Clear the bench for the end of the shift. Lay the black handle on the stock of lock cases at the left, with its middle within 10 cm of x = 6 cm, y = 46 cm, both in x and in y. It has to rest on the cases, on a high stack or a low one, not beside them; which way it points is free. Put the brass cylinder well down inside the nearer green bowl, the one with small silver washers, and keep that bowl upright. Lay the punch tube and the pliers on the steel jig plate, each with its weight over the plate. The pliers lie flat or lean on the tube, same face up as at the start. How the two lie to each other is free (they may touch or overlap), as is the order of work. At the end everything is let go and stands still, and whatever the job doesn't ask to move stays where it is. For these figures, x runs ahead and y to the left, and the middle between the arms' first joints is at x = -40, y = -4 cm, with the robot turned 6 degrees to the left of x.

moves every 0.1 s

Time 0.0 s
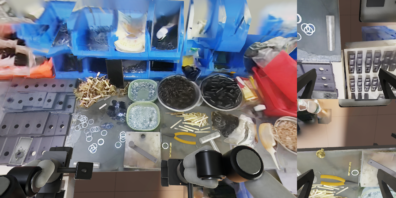C561 R524649264499600498400499502089e584591205 L433648266499600503500503400089e379561211

R506505503500501500460 L511504505500503501460
R512513504500501500460 L523507510501506503460
R522522510500503500471 L546513516501511504467
R529531511499503500491e500498500 L560515523501515505488
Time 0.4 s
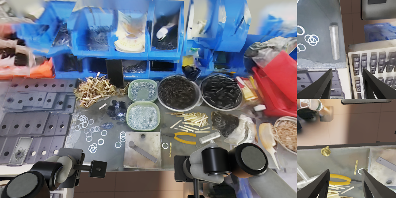C561 R530654268499600499400499504045e583593205 L443654270493600503491503400042e386568223

R534537514500504500500e499501501 L569516527502517506500e553520560
R537536515501504499500 L571516527502517506500e561516554
R535531517501504499500 L572515528503518506500
R527531511500503501500 L572516527502518507500
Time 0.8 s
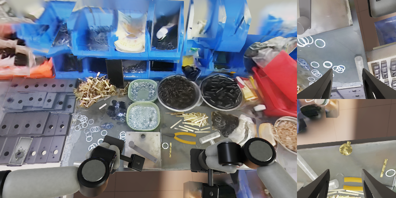C561 R545667276501600501400501509045e582596205 L467662282484598508469502405042e408575242

R517524506 L569516522501517507500
R511516504499502501500 L568515521501517505500
R504508501 L551510514501513503500
R501504499 L536506508501508502500
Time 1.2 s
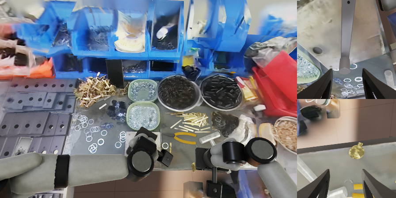C561 R550673277500600500401500512045e580601206 L489666291478597514452502412042e430579250

R499503497 L517505500499504502500
R499503498 L507503499
R499503498 L503501499
R500502498 L503500499
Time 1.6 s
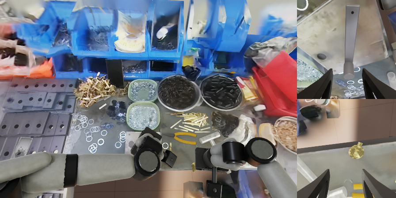C561 R549673277500600500401500512045e580601206 L491667291477596514450500413042e433580251

L503500499
L503500498
L502500499
hold
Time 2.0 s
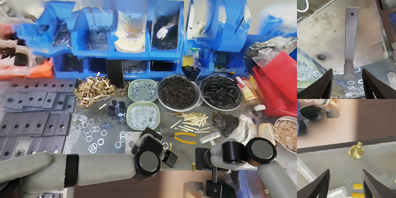C561 R549673277500600500401500512045e580601206 L491667291477596514450500414042e433580251

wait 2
L495509501500501499500
L490518503500502499500
L487523504
L486523505
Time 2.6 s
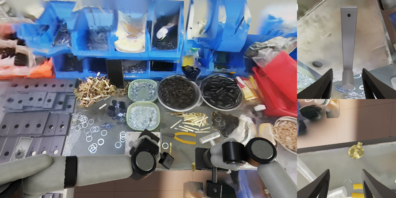C561 R549673277500600500401500512045e580601206 L489674291478597513448500415042e432583250

L494518502
L498515501
L500510501
L502508500
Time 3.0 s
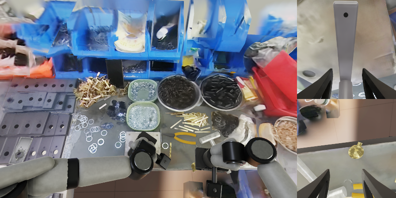C561 R549673277500600500401500512045e580601206 L487679291477597513449499414042e432587249

L502504501
L500501502
L500500502
hold
L500500502
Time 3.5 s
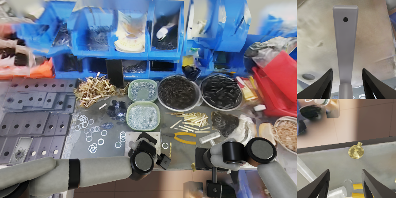C561 R549673277500600500401500512045e580601206 L488680291478597513448499414042e432588249

L500500502
hold
hold
R495506500 L499500501501500501460
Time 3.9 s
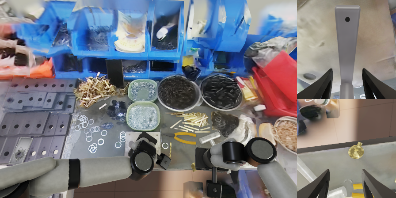C561 R549673277500600501401500512045e580602206 L488680292478597514448500415034e432588249

R492511499 L500500501500500501460
R489516498 L500499500500500500474
R488519496 L500500499500500500484
R490518497 L500500499500500500484
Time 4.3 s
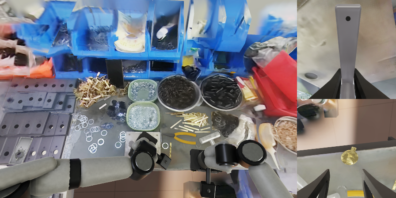C561 R546678277500600501401500511045e577606206 L488680292477596514448500415017e433587249

R494516498 L500500499500500500484
R497513498 L500488499
R496512498 L500475499
R498511498 L487461504500498500490
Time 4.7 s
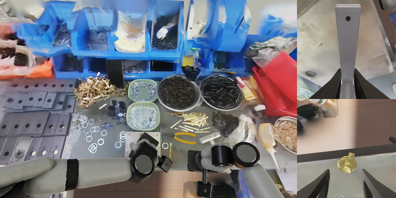C561 R545682277501600501401501511045e575610206 L488675289479597513446499416017e430584249

R499510498 L472452511501496500490
R498508498 L447469519501493501490
R499507498 L431489520501492502490
R499506498 L424500520500491502490
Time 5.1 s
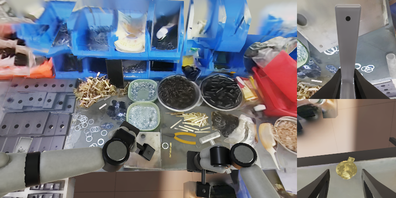C561 R545685277500600501401500511045e574612206 L468665296476596512453500412018e417574247

R499506498 L427501517500492500490
R499504498 L433498517501493499490
R500502499 L432498518501493500490
R500502499 L430499517500492500490
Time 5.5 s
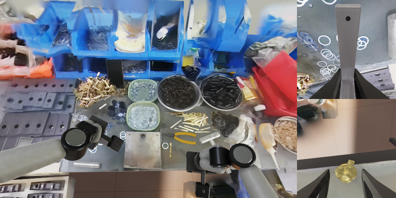C561 R544686277500600501401500511045e574613205 L445666301476596510460499408018e404571241

L430498519500492500490
L429499518501492500490
L430501516500492500490
L431501515500492500490
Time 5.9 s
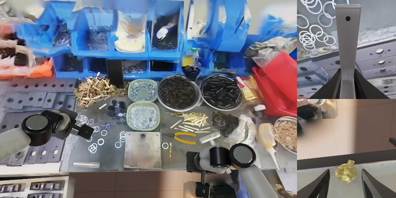C561 R544686277500600501401500511045e574613205 L413665309474596507471499404018e396569235

L431500516501493500490
L432500516501493500490
L431501515500492500490
L433500516500493500490
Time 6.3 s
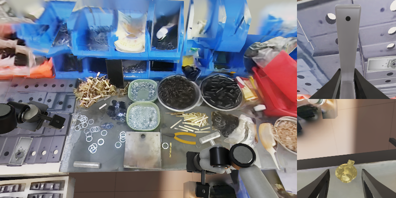C561 R544686277500600501401500511045e574613205 L385665315474597505481500402018e394571234

L435501515500494500490
L454510512500496500490
L470519508499497500490
Re502496500 L491526505
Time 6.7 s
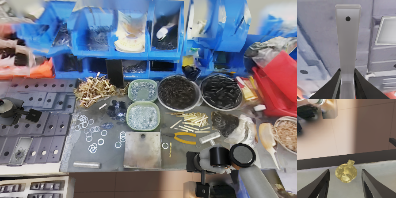C561 R544686277500600501401500511045e574612205 L363667319472596503489500401018e398578239

Re503496500 L505528503
L509524502
L507519502
L502513500
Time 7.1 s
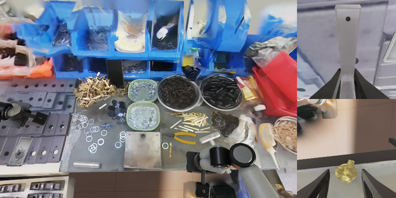C561 R544686277500600501401500511045e574612206 L365676320474596503488500401017e402585242

L501510498
L502505500
L503501501
L503499502
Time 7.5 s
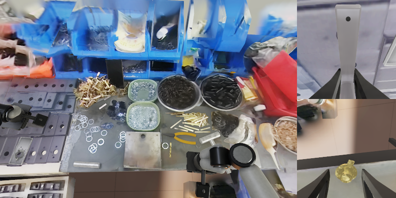C561 R544686277500600501401500511045e574612206 L364678319473596502488499401017e403587242

L502499502
L502500501
L503499502
L501499501
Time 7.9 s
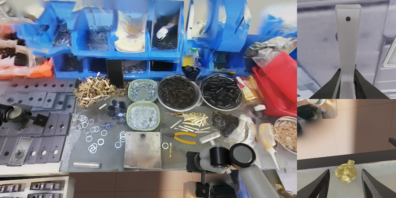C561 R544686277500600501401500511045e574612206 L364678319473596502488499401017e403587242

hold
hold
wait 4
R500501499500500500460 L500500500501500500526
R500501499500500500460 L500500500501500500526
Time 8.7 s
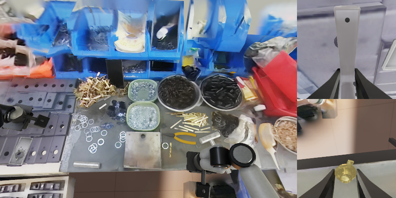C561 R545686277500600501401500511030e574612206 L365679319474596502487499401029e403587242

R500501499500500500470 L498499501501499500521
R500500500500500500471 L500500500500500500500
R500500500500500500471 L500500500
R500500500500500500471
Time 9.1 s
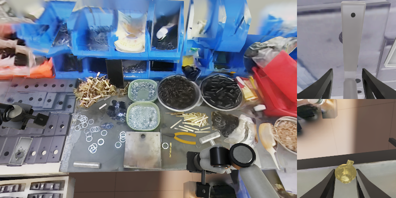C561 R545686277500600501401500511029e574612206 L365677320474597503487500401041e403587242

hold
L500503498
L500503497
L500502498
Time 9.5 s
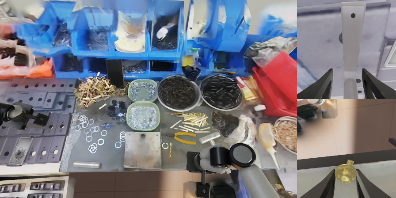C561 R545686277500600501401500511029e574612206 L365678320474596502487499401041e403587242

hold
L498498501
hold
hold
R500488500 L500492500
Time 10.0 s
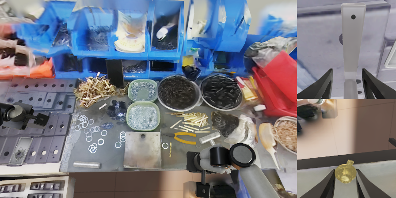C561 R544686277500600501401499511029e575610206 L366678319474597502486498401041e402586242

R500476500 L499485499
R500455501 L498470501
R502439505 L493456502503498501500
R486452525502511498490 L506460496504498499500
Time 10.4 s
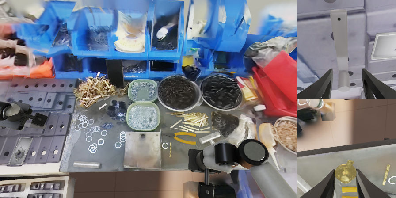C561 R543670278499600500401499515029e579601207 L368670317475597500486497401041e400578240

R469474542501523497490 L523469489503498497500
R450488547501528501490 L533487480501498496500
R448493549501528502490e471517535 L535499476501498496500
R450493552501528501490e467512539 L537505475501498496500
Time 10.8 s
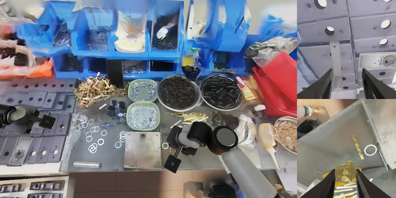C561 R525669294499600498415501553029e570606218 L384666309481598501488499401041e392568232

R453488556503528499490 L536504475501498496500
R451488555502528500490 L538502478501498496500
R446493549501527502490e450503542 L539501479502498496500
R448496547500528501490e447493542 L539503477501498496500
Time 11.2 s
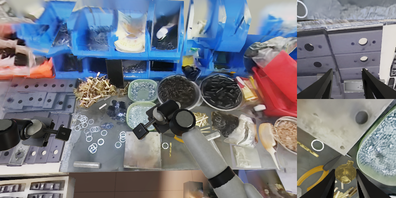C561 R507669313501600497446503584029e551611233 L402669299487599500490499400041e390565228

R451493551502528500490 L539505476501498496500
R462503539503518501490 L539505477501498496500
R470517522502508503490 L540505476501498495500
R489523510500503502490e481491511 L540505476500498495500
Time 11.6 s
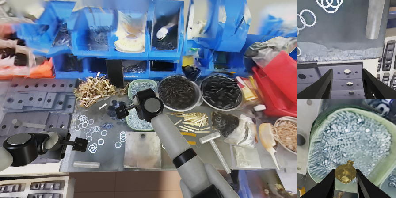C561 R494674326500600500466500594029e533609244 L419670289494600501492501400041e389565228

R498522503e491490507 L539506476500498496500
R499512502 L535507478500499497500
R496505504 L535508479500499496500
R494503504 L525505486500499497500e499512501
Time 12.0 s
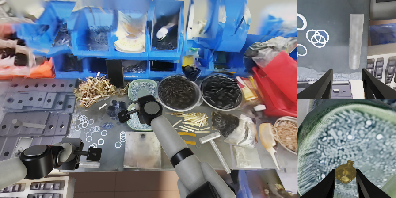C561 R494682326500600499467501594029e530607245 L432672281499600501495501400041e390568228

R497503503 L516503491
R500501502 L506502497
hold
R500499502
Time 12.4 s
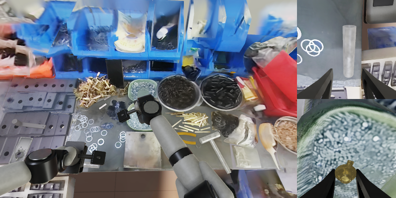C561 R494682327500600500467500594029e529607245 L435673279499600500495500400041e390570228

R500498502
R500498501
hold
Re500495502
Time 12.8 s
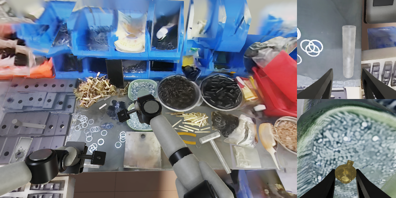C561 R494682327500600500467500594029e529607245 L435673279499600500495500400041e390570228

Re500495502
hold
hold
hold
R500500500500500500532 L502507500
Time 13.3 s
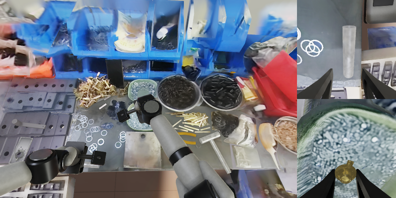C561 R494682327499600500466500594030e529606246 L435674279499600500495500400041e390570229

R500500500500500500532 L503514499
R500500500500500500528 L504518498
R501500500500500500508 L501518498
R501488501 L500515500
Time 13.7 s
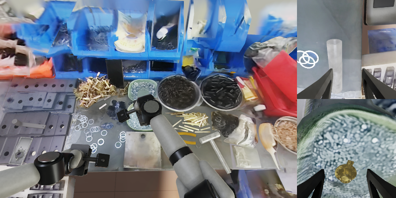C561 R494682327499600500467500594059e531606246 L437680278500600500495500400041e391574230

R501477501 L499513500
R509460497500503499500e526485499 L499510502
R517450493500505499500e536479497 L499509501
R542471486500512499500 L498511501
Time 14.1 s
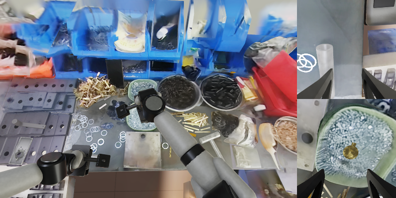C561 R497666325499600501472498596059e541602244 L437682278499600500495500400040e391576230

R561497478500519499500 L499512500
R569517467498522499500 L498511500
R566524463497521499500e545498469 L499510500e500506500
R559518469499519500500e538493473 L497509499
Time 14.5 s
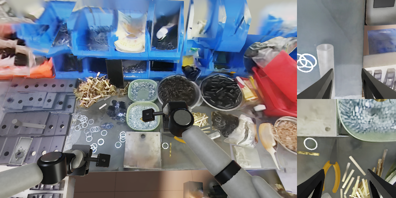C561 R522671314499600500501500600059e558601234 L437682278499600500495500400040e391576230

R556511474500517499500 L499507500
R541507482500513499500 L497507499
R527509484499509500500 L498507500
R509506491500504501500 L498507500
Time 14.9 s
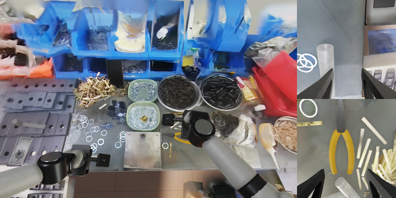C561 R538673307501600500517500599059e567599227 L437682278499600500495500400040e391576230

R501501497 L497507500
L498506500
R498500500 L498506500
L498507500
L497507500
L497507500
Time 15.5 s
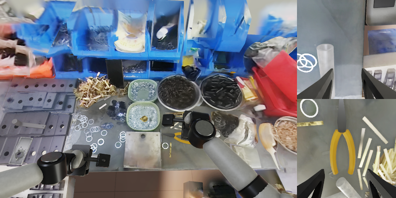C561 R538673307500600501518499598059e567599227 L437682278499600500495500400040e391576230

L498506500
L498506500
L497507500
L497507500
L498507500
L498507500
R494506499500500500495 L498494500501501500496
R489512498500500500495 L499481499
R487518498 L488479512501502500500
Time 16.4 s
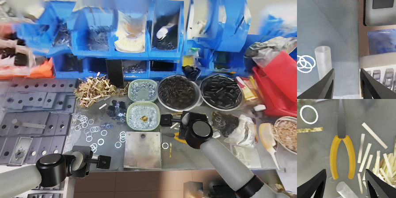C561 R536674308500600502518499598055e566601227 L438680277500600500494500400036e391575230

R490522496 L475484529501503500500
R495520497 L474501526
R497517498 L484514512
R499513499 L496518502
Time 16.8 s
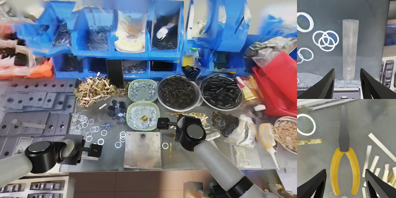C561 R533681307500600501519499598055e563605227 L430679287499600502492502400036e391573230

R500511499 L502519496
R500509499 L501512498
R500507499 L499509500
R500505500 L500505501
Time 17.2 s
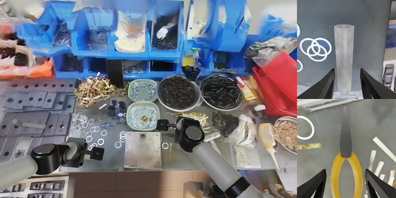C561 R533684306499600501519499598055e562606227 L431684285499600501492500400036e392576231

R501503500 L500502500
R500502500
hold
hold
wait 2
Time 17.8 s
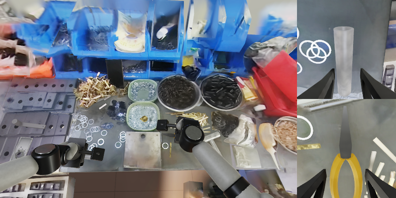C561 R533685307500600501519499598055e562606227 L431684285500600501491501400036e392577231

hold
hold
R500500500500500500460 L499501501500501501500
R500500500500500500460 L500503502
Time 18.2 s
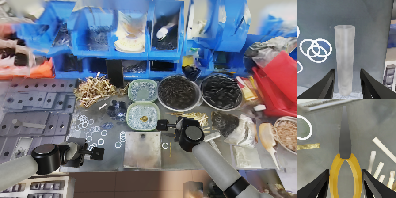C561 R533685307500600501518499598046e562606227 L430684286499600501491501400036e392577231

R500500500499500500460 L501503502
R500500500499500500460 L503502501499501500500
R500500499500500500460 L502503500
L501503499
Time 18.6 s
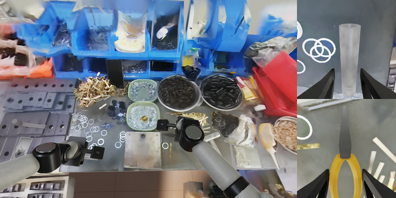C561 R533685307500600500518500598046e562606228 L430685287499600502491502400036e392577231

R500488499 L502502498
R500477500 L502501498
R492460498 L502501499
R484446498500499500490 L502501499
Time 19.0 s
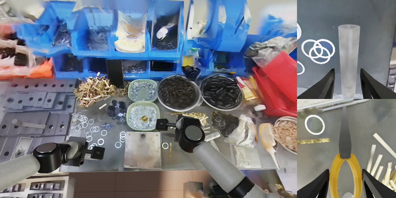C561 R532679305501600500518500598046e564603227 L430685287499600501490501400036e393577232

R459460498501495501490
R442482494500492501490
R431497489499491501490
R431498489499491501490
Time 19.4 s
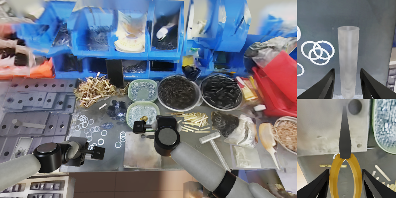C561 R508671300500600498507502600046e558601233 L431685287499600501490501400036e393578232

R448500496501494501490e475498519
R462504500502496501490e479498515
R482513501
R493519500
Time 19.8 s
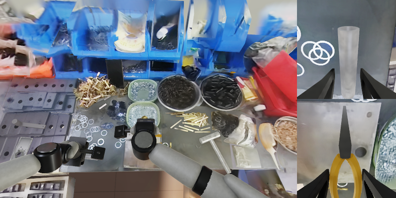C561 R495674300500600500501500600046e551602238 L431685287499600501490501400036e393578232

R498517500
R499515499
R499509501
R499506502
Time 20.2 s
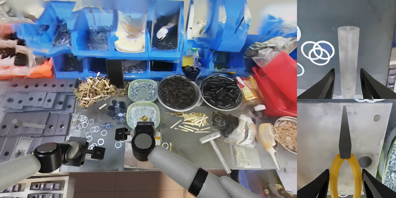C561 R495679299500600500501500600046e549605237 L431685287499600501490501400036e393578232

R500503502
hold
hold
hold
R500500501500500500515 L500500500499500500464
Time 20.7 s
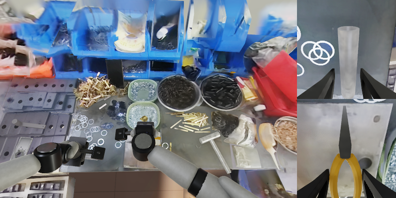C561 R495680300500600500502500600046e549605237 L431685287499600500490500400028e393578232

R500500501500500500515 L500500500499501500464
R500500501500500500514 L500500500500501500480
L500500500501500500481
L500500500500500500481
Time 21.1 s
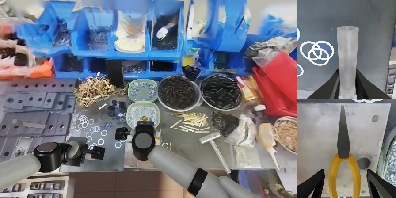C561 R495680300500600500502500600060e549605237 L431685287499600500490500401020e393577232

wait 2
R500488499 L500488500
R500476498 L500475501
R517465495 L510460501
R535459494 L516450503501498501490
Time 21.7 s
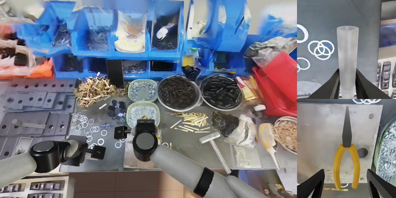C561 R497670299498600501500499600060e554601236 L434676286499600499489499401020e393573232

R558472490 L541466501501497500490
R569483489 L559487499500497500490
R573490486 L575500495499498499490
R571493483e538470465 L578502491
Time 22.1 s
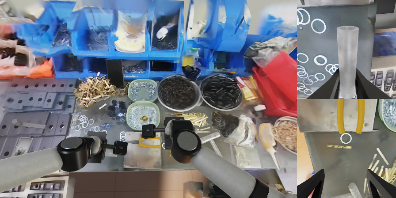C561 R523662296499600501501499600060e571590225 L456669286498600500494500400020e402575239

R566494483e532469467 L573500495500498498490
R563491486 L568500497500497499490
R545493489 L556505496
R530497490 L548509495500499499490
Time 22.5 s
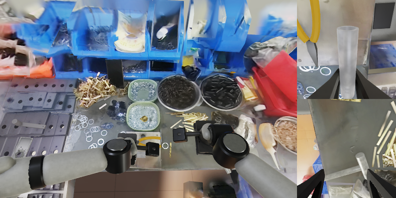C561 R545658292501600501502499600060e580579215 L481670284499600500496500400020e418584247

R510500494 L526516498
R503500497 L511521499
R499500498 L501519500
R498499499 L499515501
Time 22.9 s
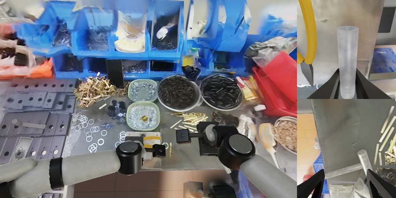C561 R547658291500600500502500600060e581578214 L485677284498600500499500400020e423590248

R498500498 L503510501
R498499498 L503509500
L502505500
L501502500
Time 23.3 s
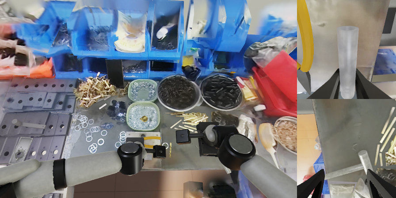C561 R547658291500600500502500600060e581578214 L485680284499600500499500400020e424591247

hold
hold
L501500501500500499515
L501500501500500499515
L499500500500500500513
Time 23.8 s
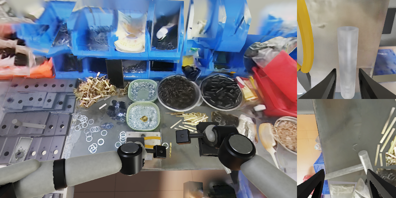C561 R547658291500600500502500600060e581578214 L486680284499600500498500400032e424591247

hold
L499490500
L499480500
L488466498
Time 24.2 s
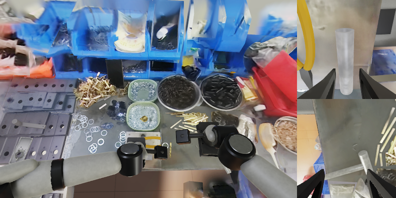C561 R547658291500600500502500600060e581578214 L487676283500600500497500400033e422589247

L475455500
L459461502
L451471502
L459483500
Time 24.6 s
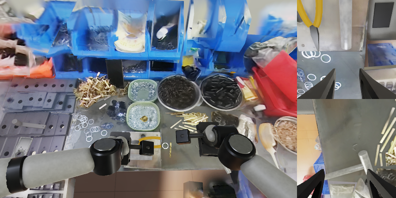C561 R547658291500600500501500600060e581578214 L472662284500600501498501400033e410578245

L472489499
L489494496
L496497496
L498499497
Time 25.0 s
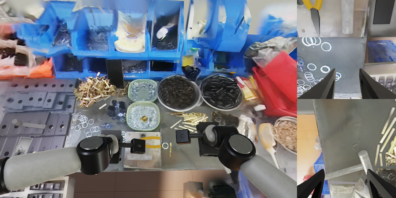C561 R547658291500600500501500600060e581578214 L468660284499600502499502400033e406574243

L499500497
L499500497
L499500497
L499499498
hold
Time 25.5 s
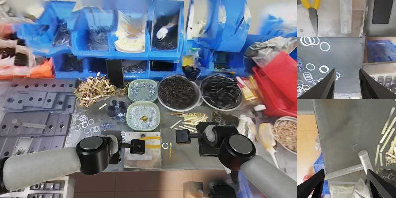C561 R547658291500600500501500600060e581578214 L468659284499600501499501400033e406574243

hold
hold
hold
hold
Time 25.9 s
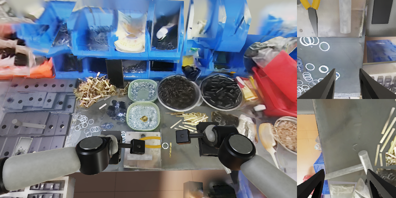C561 R547658291500600500501500600060e581578214 L468659284499600500499500400033e406574243

hold
hold
hold
hold
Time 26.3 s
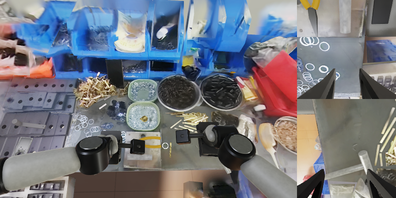C561 R547658291500600500501500600060e581578214 L468659284499600500499500400033e406574243

hold
hold
hold
hold
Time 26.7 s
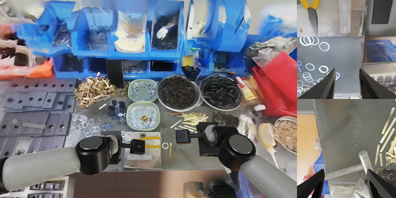C561 R547658291500600500501500600060e581578214 L468659284499600500499500400033e406574243

done
